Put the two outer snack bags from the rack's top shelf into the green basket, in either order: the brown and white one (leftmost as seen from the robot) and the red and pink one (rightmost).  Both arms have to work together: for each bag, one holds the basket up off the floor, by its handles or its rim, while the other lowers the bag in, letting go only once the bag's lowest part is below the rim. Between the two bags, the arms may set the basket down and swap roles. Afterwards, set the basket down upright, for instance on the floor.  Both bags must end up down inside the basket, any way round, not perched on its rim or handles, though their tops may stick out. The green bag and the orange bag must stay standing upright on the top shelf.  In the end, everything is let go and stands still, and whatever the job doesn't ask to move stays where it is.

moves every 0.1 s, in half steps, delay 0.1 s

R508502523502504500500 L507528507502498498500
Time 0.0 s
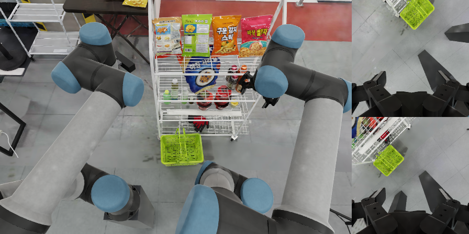C561 R577668364502600500574499432085 L448671365498600497574499433085

R513504544504508500500 L513558511
R526508579506514503500 L522604520504494496500
R530510598508518503500 L527626525506492497500
R536512617510522503500 L533648528507490495500
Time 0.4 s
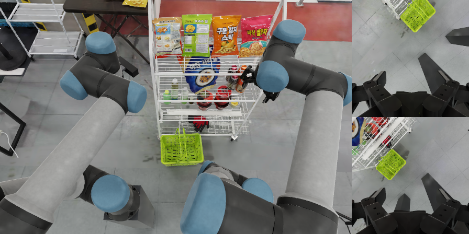C561 R581668376501600503569502427085 L451685369500600500576500435085

R537514621512522503500 L533650528507490495500
R539514623512522503500 L533654528507492495500
R539514625510522505500 L533652528506492497500
R537514625510524505500 L533654528506492497500
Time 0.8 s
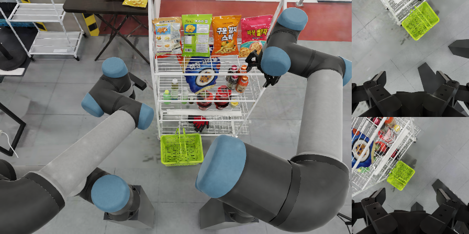C561 R587670395500600510559508420085 L456708374503600505580501439085

R537514625510524505500 L531652528504490496500
R537514623512524503500 L531654526507490495500
R539514625510522503500 L531652526507490495500
R537514625510522503500 L534654524506490497500
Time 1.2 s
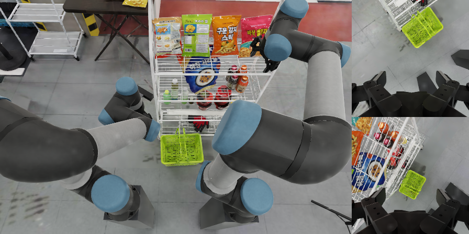C561 R595672420500598518545516412085 L464738381507599511583501445085

R537514625510522503500 L533652526504490496500
R537516623512524503500 L536652524506490497500
R537516625512522503500 L536650524506490497500
R537516625510522505500 L542650523506488497500
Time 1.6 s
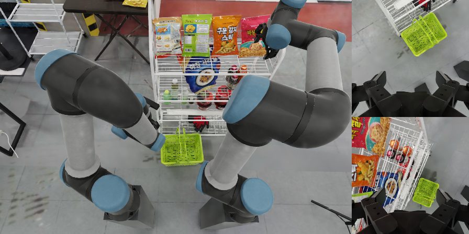C561 R603674442502597524532523408085 L470765386508598516587501450085

R537516625510522505500 L544648525506486497500
R537516623510524505500 L548648523506486497500
R537516625510522503500 L550646525506484497500
R537516625510522503500 L554644524506484497500
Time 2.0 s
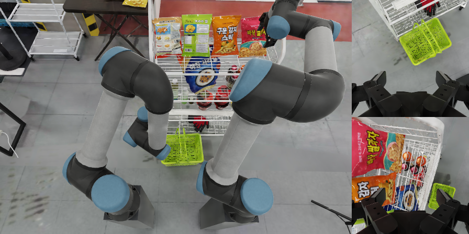C561 R610676465503595530518529406085 L479791391509597521591500458085

R537518625510522503500 L558644524508482497500
R534518612510522503500 L562640521508482499500
R531516604508520503500 L566640521506480499500
R522514577506514503500 L574634518506476499500
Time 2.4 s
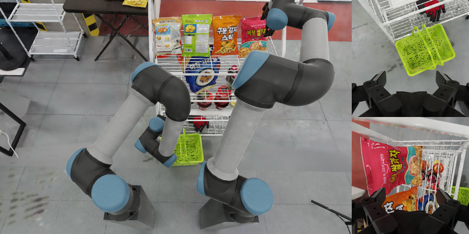C561 R616678483506593535506535406085 L489813396509596527595500467085

R516512558504510502500 L580632519506474499500
R507510527 L585628517506474499500
R501508512 L585628517506474501500
R496508500 L581622515506474501500
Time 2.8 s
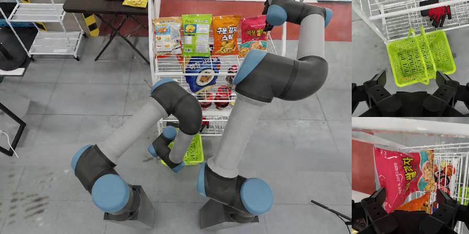C561 R619679493507592538500538407085 L506839400505594533599500485085

R496508500 L577616512506476501500
R498508498 L557590510504482498500
R498508498 L542570507504486500500
R498506498 L516534500502492500500
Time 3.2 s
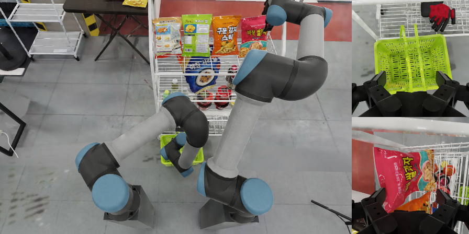C561 R619679493507592537500538407085 L518856403502593537600499497085

R498504500 L504518496
R498504500 L494504495
L494504495
L494504495
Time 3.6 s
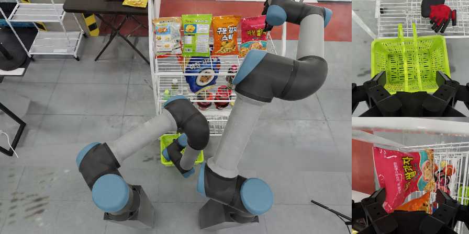C561 R619679493507593537500537407085 L519858403501593537600499499085

L494504495
L494504495
L494504495
L494502495
L496502498
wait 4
R497506526500502500500 L501530510502496502500
R492510551 L506558523506490501500
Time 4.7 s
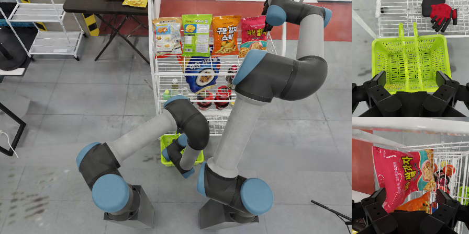C561 R618680494507593537500537407085 L519859403500593537600500499085

R489518583500506500500 L508584535510488501500
R488522595500506500500 L508586537512488499500
R491536580498506500500 L504580537514492502500
R496548554 L501570532514494502500
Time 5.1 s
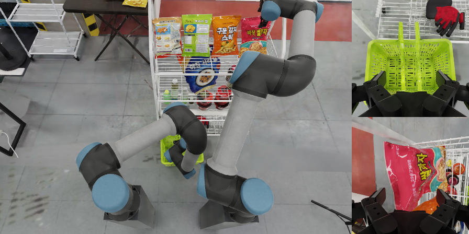C561 R616684509508593536497537407085 L520874410497590543600500507085

R500558520494502499500 L497560528512498501500
R503558508492500499500 L497556524510500501500
R502542478484500500500 L498534516506500501460
R503524456476500501500 L499514508504500500460
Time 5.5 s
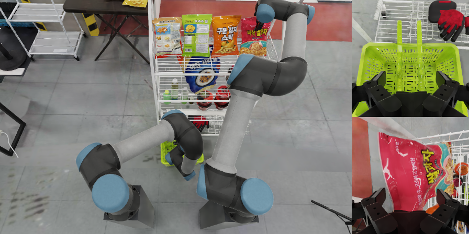C561 R616695511508595531496531405085 L520884414496587549600500507085

R503508438472500501483 L500498502502500500460
R505502438470500501483 L500498502502500500460
R504502444474500501460 L500498500500500500460
R505498450476500499460 L500500500500500500460
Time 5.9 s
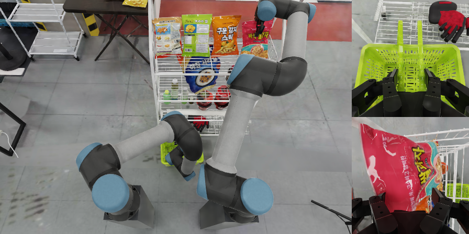C561 R616698501507599514496515401069 L520883414496587550600500507038

R505494470488500501460 L500500500500500500468
R505486488496500500460 L502498502500500500481
R504488500502500500460 L502498500500500500481
R504488500502500498461 L502498500500500500481
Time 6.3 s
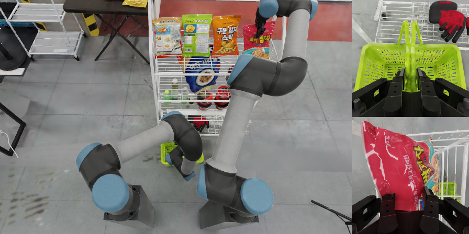C561 R616697496507600506496506400038 L520884414496587550600500507019

R504492500502500500463
R504492502500500500463
R504492502500500500463
R504492502
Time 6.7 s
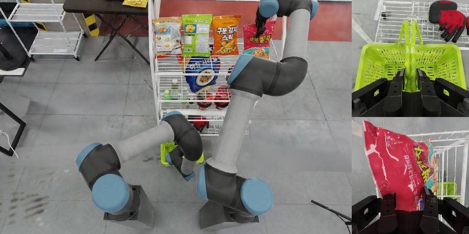C561 R617697496507600506496506400037 L520884414496587550600500507019

R502494500
R502494500
R498480480498500498490 L502474502
R496466459492500495490 L502448502
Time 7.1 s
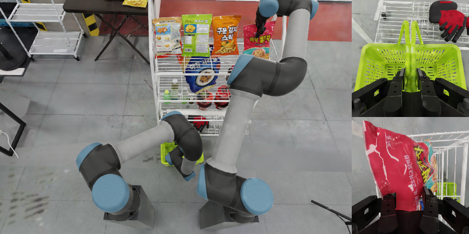C561 R616697495507600505496506400037 L520883414496587550600500507019

R491448439487500493490 L489424491500512500490
R489442438487500491465 L476422479500524498490
R483436430489500493465 L452424461500544498490
R482434426492500495465 L441430453500554498490
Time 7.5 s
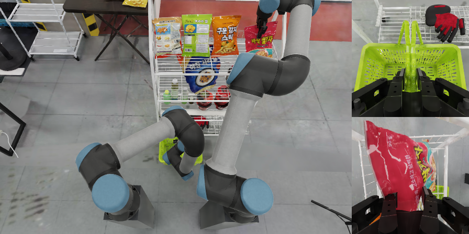C561 R614689484512599497496497400035 L516870410503587549600500495019

R476438405498496502490 L437414447502560500490
R472444390503492506490 L445398448502556500490
R464466369509480511490 L466372458502544498490
R461482361513472511490 L481362468500534498490
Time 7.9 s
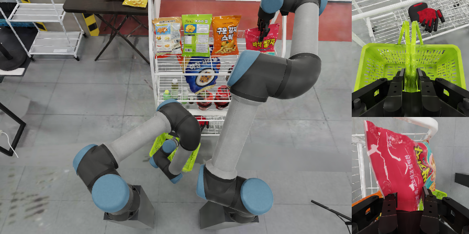C561 R609682465509600496501496400035 L505853400519587546592501460019

R459500355517464510490 L498352480500522498490
R459502357517462510490 L504352484500516500490
R457506359517462510490 L513352489500510498490
R453508358515462510490 L519350492500508498490
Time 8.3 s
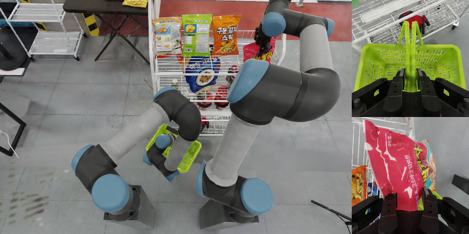C561 R601684439502600506524505403036 L505827397524587543587500450019

R446518363517466510490 L523352492
R442526367517466510490 L525352495
R433536376515468510490 L527354495
R429540380515468508490 L526352497
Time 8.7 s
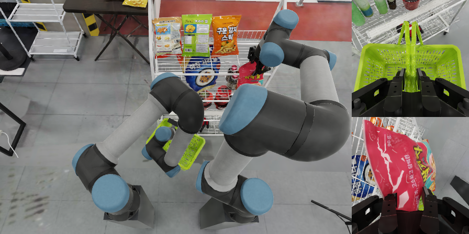C561 R592689417494599513541515410036 L508804395526587542586500449019

R421550389513472507490 L526352497
R419556393515474510490 L525352497
R412564402513476509490 L526352497
R410568406513478509490 L526352497
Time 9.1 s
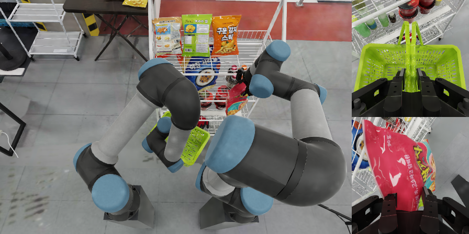C561 R577700397485597519555524420036 L512778394526587542586500449019

R407572411511478507490 L525360497
R407574413511478507490 L523370496
R410572420511480507490 L518400498
R414568424511482507490 L514424498
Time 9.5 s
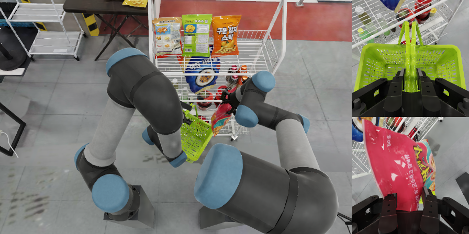C561 R559715378477595522565532431036 L517752393526587542586500449019

R434550443509486507490 L506464499
R450536456508488505490 L504482500
R476514481506494503490
R489504493
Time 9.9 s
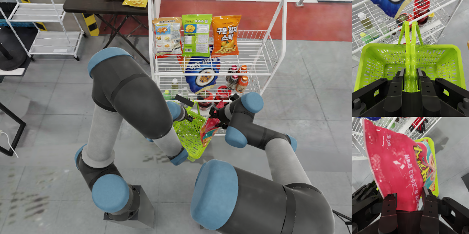C561 R549723370472593524568537437036 L517748393526587542586500449019

R500496502
R500496502
R500496502
R500496504
R502496504
R502496504
R502496502
R500496502
R500496502
R500496504
R502496504
R502496504
R502494504
R502494504
R502494504
R502494504
R502494504
R502496504
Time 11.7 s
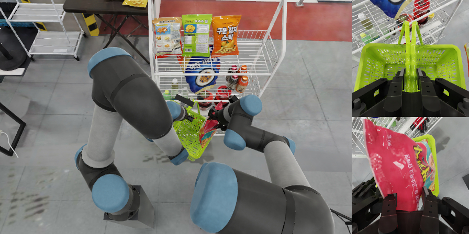C561 R548723369471593524569538438036 L517747393526587542586500449019

R502496502
R502496502
R502496502
R500498504
R500498504
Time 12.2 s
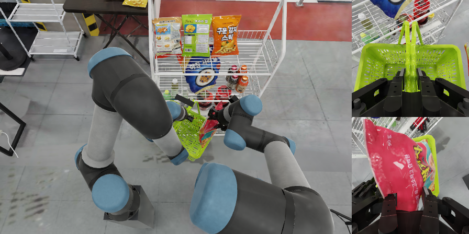C561 R548723369471593525569538438036 L517747393526587542586500449019

hold
hold
hold
R491522507
R480546514502502502490
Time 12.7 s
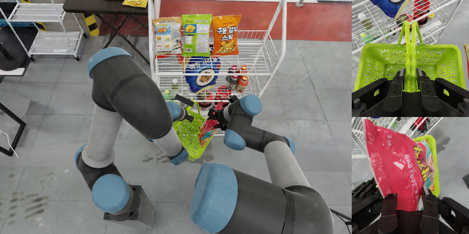C561 R548724370472592525569538438036 L517747393526587542586500449019

R466580518503502506490
R458594520503502508490
R460602516501502506490
R464598514
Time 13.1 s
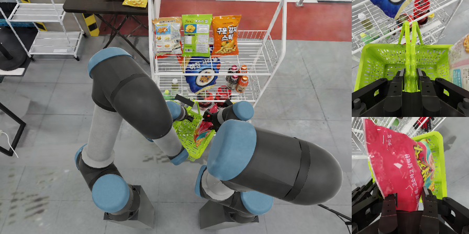C561 R543737373469591528567542438036 L517747393526587542586500449019

R473596511
R475598509
R481598508496500496490
R483598508495500493490
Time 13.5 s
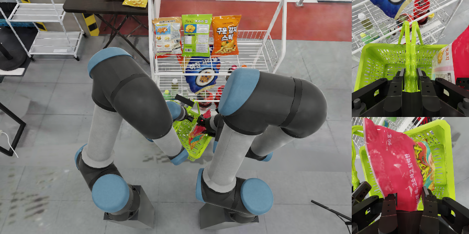C561 R537756376469591527566542437036 L517747393526587542586500449019

R485590508493500489490
R485584508491500487490
R485578508490500485490
R485578508490500483490
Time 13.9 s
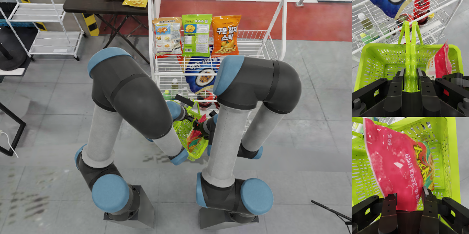C561 R535771378476594523569533436035 L517747393526587542586500449019

R487568509490500485490
R489560507492500485490
R496534504495500491490
R498516500
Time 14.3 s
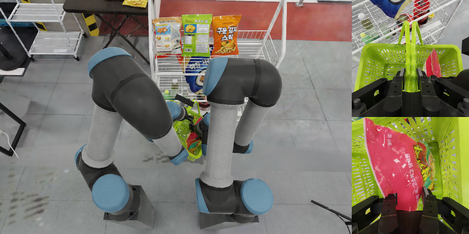C561 R533782379484597518571524434035 L517747393526587543586500449019

hold
hold
hold
R500498500500500500520
R500498500500500500520
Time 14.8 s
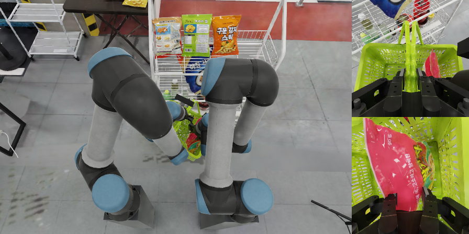C561 R533782379484597518571524434035 L517747393526587543586500449019

R500496500500500500520
R500496500500500500514
R505470494503500506500
R509446487507500513500
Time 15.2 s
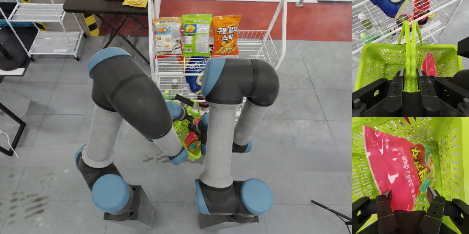C561 R533781379483597518571524434055 L517747393526587543586500449019

R518408482510500519500
R520392480512500521500
R526368479510500517500
R526360479507500513500
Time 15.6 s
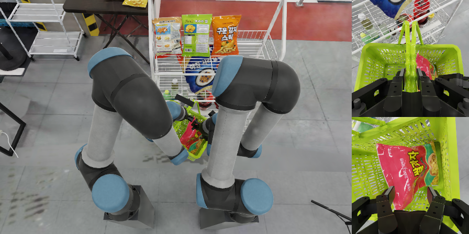C561 R536763376472593524567537436055 L517747393526587543586500449019

R530348485503502506530
R529346489501504506530
R530346503498510504529 L496500498500506500490
R531346515496516504517 L494502495500514500490
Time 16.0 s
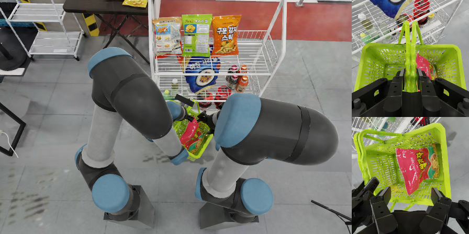C561 R541736374469591525564540435079 L517747393526587542585500448019

R529348529492520503506 L489502493500524500490
R529348531492522503500 L487502493500528500490
R519354548490522503500 L481502490500534500490
R511360562491524505500 L479502488500538500490
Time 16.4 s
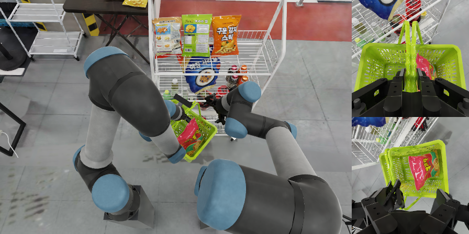C561 R546709379470592524555537425085 L515747392533586538576500435019

R490382593491524507500 L477504487500542502490
R476400610491522509500 L477504487500542502490
R456432630493520511500 L479504488500542500490
R449448633495518512500 L479502486500542500490
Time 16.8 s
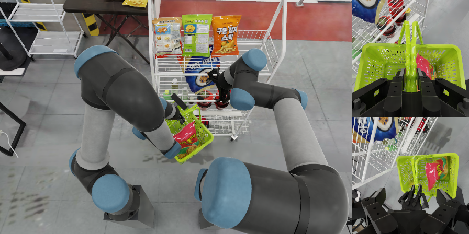C561 R544691395469592524543536417085 L512747391540587530559500419019

R439472638497516512500 L481500488500542500490
R435482640497514512500 L479500488500542500490
R430492641497514512500 L481500490498542500490
R430494641497514514500 L479500488500544500490
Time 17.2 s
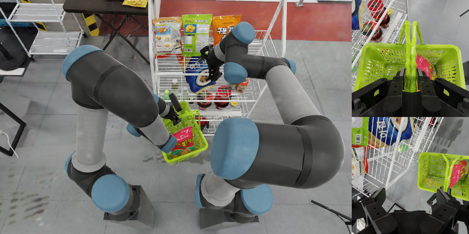C561 R532685423464590525531537412085 L508748388547587517533500406019

R430494641497514512500 L481500488500542500490
R430494641499512512500 L479498488500542498490
R430494641499512512500 L481498490498540500490
R430494641498512514500 L481498490500540500490
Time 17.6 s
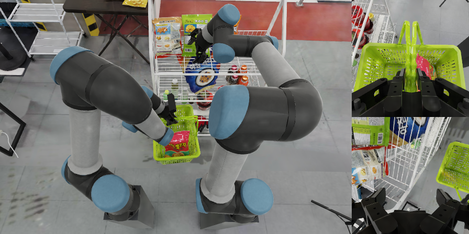C561 R519684449460587527521538410085 L504748386550587503507500400019

R430496641497514514500 L485498490500534500490
R430496641497514512500 L487498493500530498490
R433498634497512512500 L490498495500522498490
R436498628497512510500 L494498495500516498490
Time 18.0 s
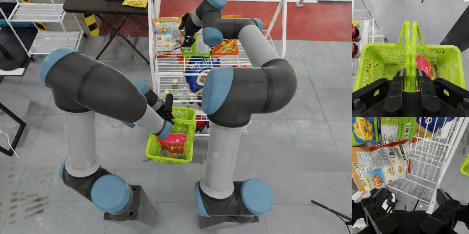C561 R507682474456585530510538408085 L501748385549587494488500401019

R449500597497508508500 L498498496500508500490
R462502574499508506500
R482504534
R490504515
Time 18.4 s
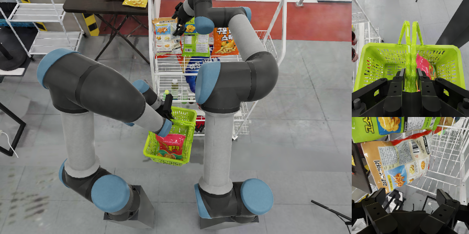C561 R500681489454583532503538408085 L500747384549587492484500401019

R498504500
R498504500
hold
hold
hold
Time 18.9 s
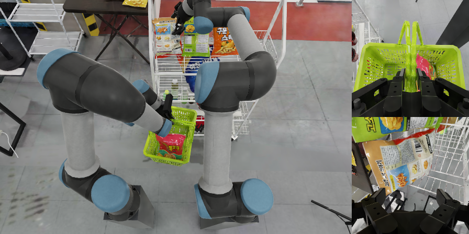C561 R500682489454583532503538407085 L501747384549587492484500401019

hold
R495506530
R492510559
R486516595498498500500
R484518607
R480534592
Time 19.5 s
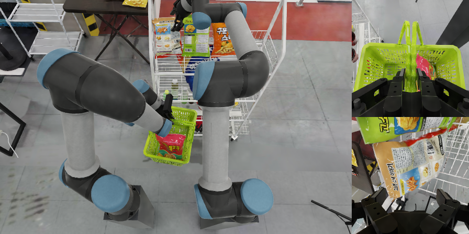C561 R498684503453583531504537407085 L501747384549587492484500401019

R477548566498498500500
R475562529496498500500
R474564513494500499500
R482554478484500498500
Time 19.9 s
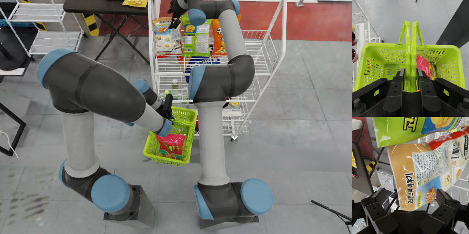C561 R494693511453584529505535406085 L501747384549587492484500401019

R491538457476500499500
R499522437468500499483
R499512434468500499483
R501506438470500497460
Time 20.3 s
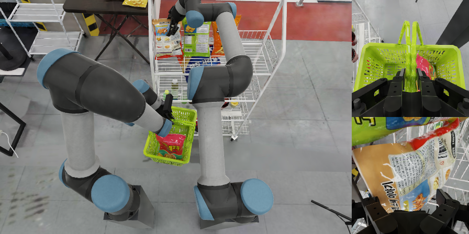C561 R492700502454588513505518402070 L501747384549587492484500401019

R502500444474500497460
R501492468486500498460
R502486484494500499460
R500486498502500500460
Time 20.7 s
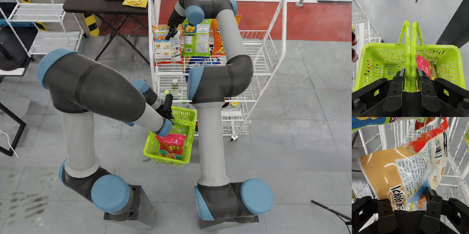C561 R492700495455589503505506400049 L501747384549587492484500401019

R500488500502500500460
R500490500502500500460
R500492500
R500496500500500500460
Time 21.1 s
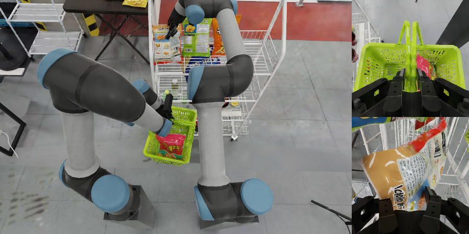C561 R492699495455589504505507400046 L501747384549587492484500401019

R500496500500500500460
R500496500500500500460
hold
hold
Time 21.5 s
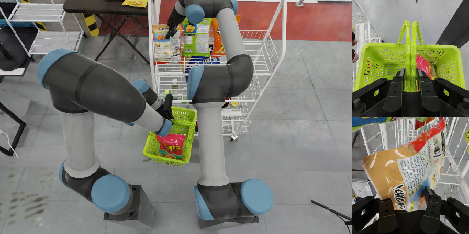C561 R492699495454589503505507400045 L501747384549587492484500401019

R506486479496500504490
R512474459489500507490
R520458442485500510490
R524452442485500512460
R529444437489500513460
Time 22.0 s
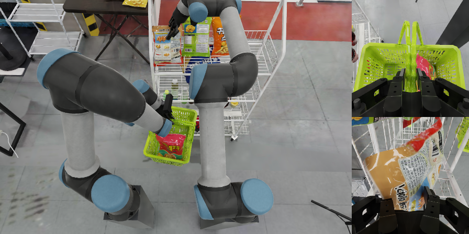C561 R494695488451587497505500400043 L501747384549587492484500401019

R533442435491500511460
R537440418494502499490
R541442404495504491490
R537462377491516487490
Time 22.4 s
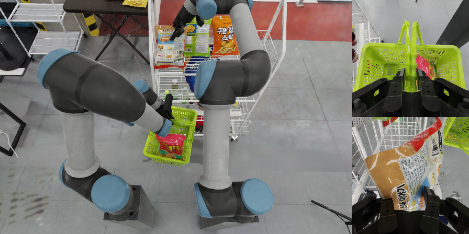C561 R500685472448585492504493400043 L501747384549587492484500401019

R533482365487524491490
R528504354481534492490
R528512356481534494490
R524546370483530494490
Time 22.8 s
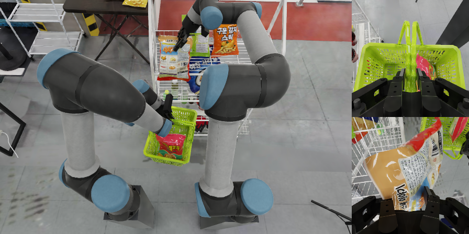C561 R505685447451587491487483402043 L501747384549587492484500401019

R521572384487524495490
R513602419492514497490
R510610445498508498490
R505594474
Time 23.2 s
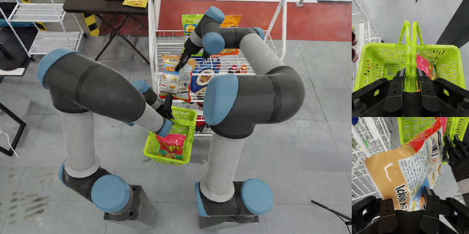C561 R507701431452587491476477406043 L501747384549587492484500401019

R504572480
R503536490
R503518494
hold
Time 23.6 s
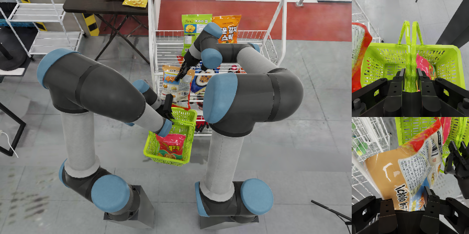C561 R507710428452588491476478406043 L501747384549587492484500401019

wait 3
R500528486
R497556472
R493590455500504500490
R491602449
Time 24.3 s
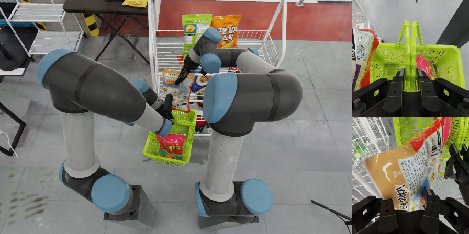C561 R507718424453588492475478406042 L501747384549587492484500401019

R490608447
R489604453502502500490
R490602461504502500490
R492602463506500499490
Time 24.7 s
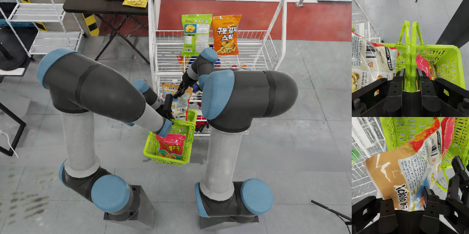C561 R505737416452588494473479406042 L501747384549587492484500401019

R493604471506498499490
R493606475506498499490
R494606481506500499490
R496604479
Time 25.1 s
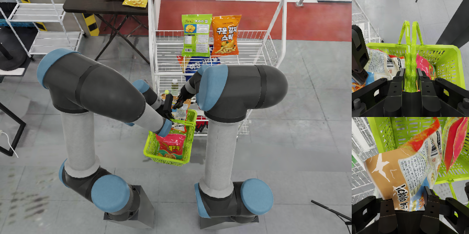C561 R505756412453588498474483405042 L501747384549587492484500401019

R496596481504500498490
R496590481506500499490
R496584481506500499490
R496584481506500499490
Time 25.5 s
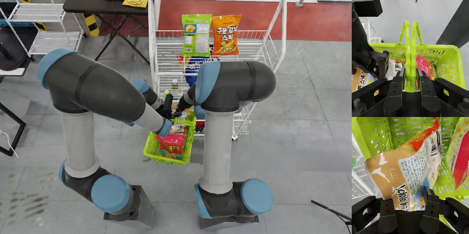C561 R504772409454589501473487405042 L501747384549587492484500401019

R496576483
R496568485506500499490
R497540490
R499518494
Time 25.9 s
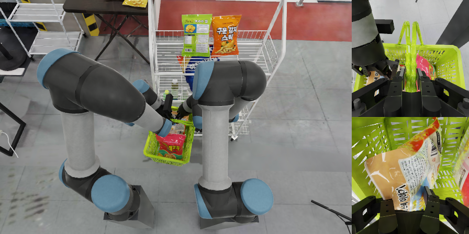C561 R504783407454589504473490404042 L501747384549587492484500401019

hold
hold
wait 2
R500498500500500500522
R500498500500500500522
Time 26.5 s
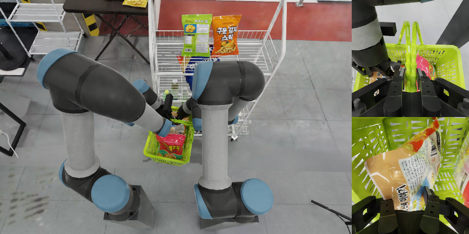C561 R504784406455589504473491404042 L501747384549587492484500401019

R500496500500500500522
R500494502500500500516
R501468506498500502505
R501442512496500502500
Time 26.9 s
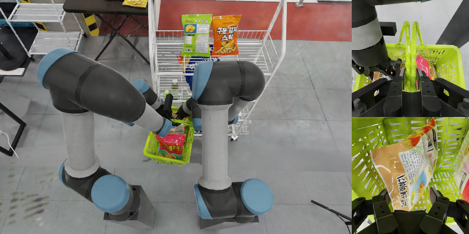C561 R504783406454589503473490404064 L501747384549587492484500401019

R504406521494500501500
R503388525492500501500
R505370531492500501500 L500530500
R506362535492500503500 L500560500
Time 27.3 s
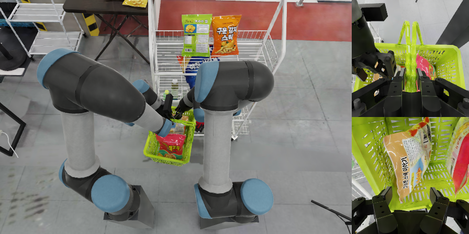C561 R504766409454589498473484405064 L501748384549587492484500401019

R508354541494500503500 L498606498
R509346543494500503500 L499630494
R517346550496500502522 L499652492
R526348553496500502522 L499656494
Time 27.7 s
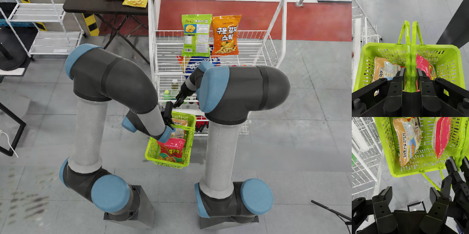C561 R505743414453588494474479406064 L501765384549587492484500401019

R546366559498500502521 L499658494
R562382561498500502509 L499656494
R561414553 L499656492
R548436543 L497656494
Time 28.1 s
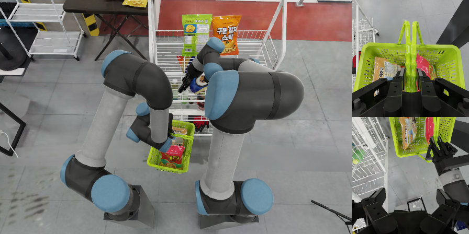C561 R513721424452587491474476406085 L501793383549587492484500401019

R525466525 L497658492
R513482513 L497658494
R504492504 L497658492
R504492504 L497658492
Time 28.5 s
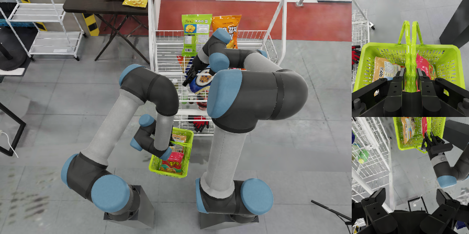C561 R517716427452587491474476406085 L501820383549587492484500401019

R504494504 L497656490
R504494504 L497656492
R504494504 L497656492
R504494504 L495658489
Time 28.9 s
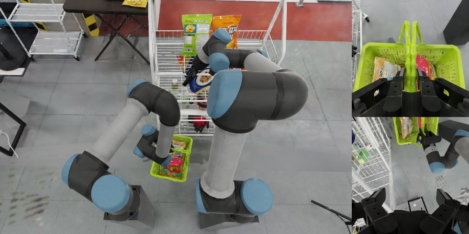C561 R517716427452587491474476406085 L501848382549587492484500401019

R504494504 L495648489
R502494504 L495636489
R502496502 L495602491
L495576491
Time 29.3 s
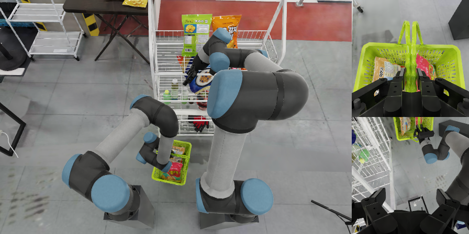C561 R517715428452587492474477406085 L501875382550587492484501401019

L495552491
L495546493
L495528493
L495516493
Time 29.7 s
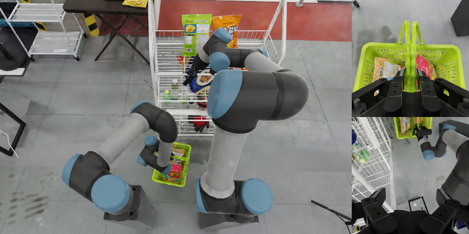C561 R518715428452587492474477406085 L501883381550587492484500401019

L495504493
L495504493
L497504494
L496504496
L496504496
L494504495
L494504495
L494502495500500500540
L496500496500500500540
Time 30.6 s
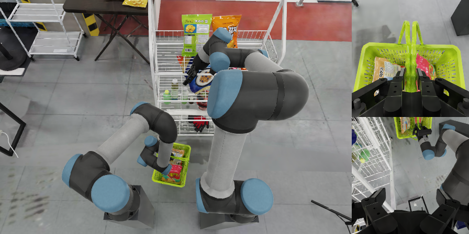C561 R518715428452587492474477406085 L501883381549587492484500401019

L498498498500500500540
L498498498498500500540
L488470501500500500540
L478442502500500500535
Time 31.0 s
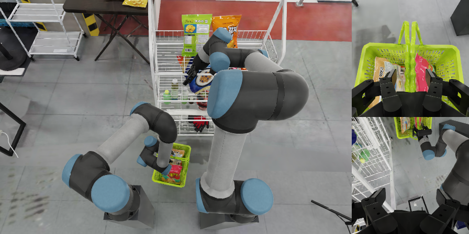C561 R518715428452587492474477406085 L500882381550586492484500401062

L465400506500500500523
L461382510500500500512
L465390508
L471416507
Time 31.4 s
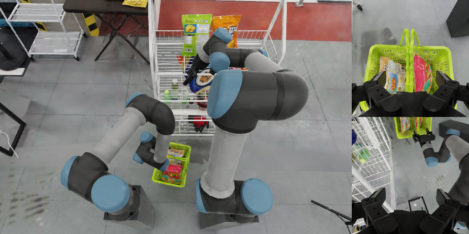C561 R518715428452587492474477406085 L494863382549587492484500401085

L485458504
L494480503
hold
hold
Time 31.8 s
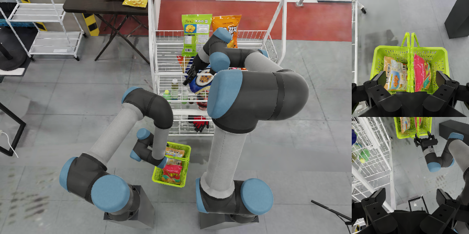C561 R518715428452587492474477406085 L492858382549587492484500401085

hold
hold
hold
hold
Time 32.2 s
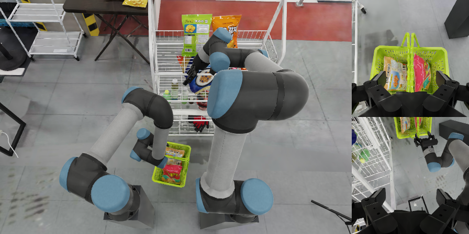C561 R518715428452587492474477406085 L492858382549587492484500401085

hold
hold
hold
hold
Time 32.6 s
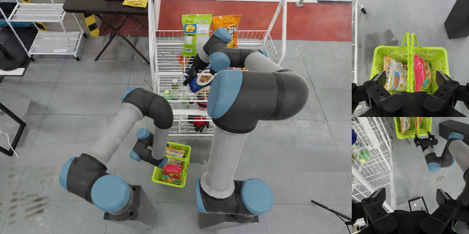C561 R518715428452587492474477406085 L492858382549587492484500401085

hold
hold
hold
hold
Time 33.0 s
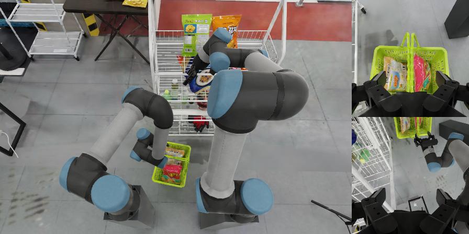C561 R518715428452587492474477406085 L492858382549587492484500401085

done
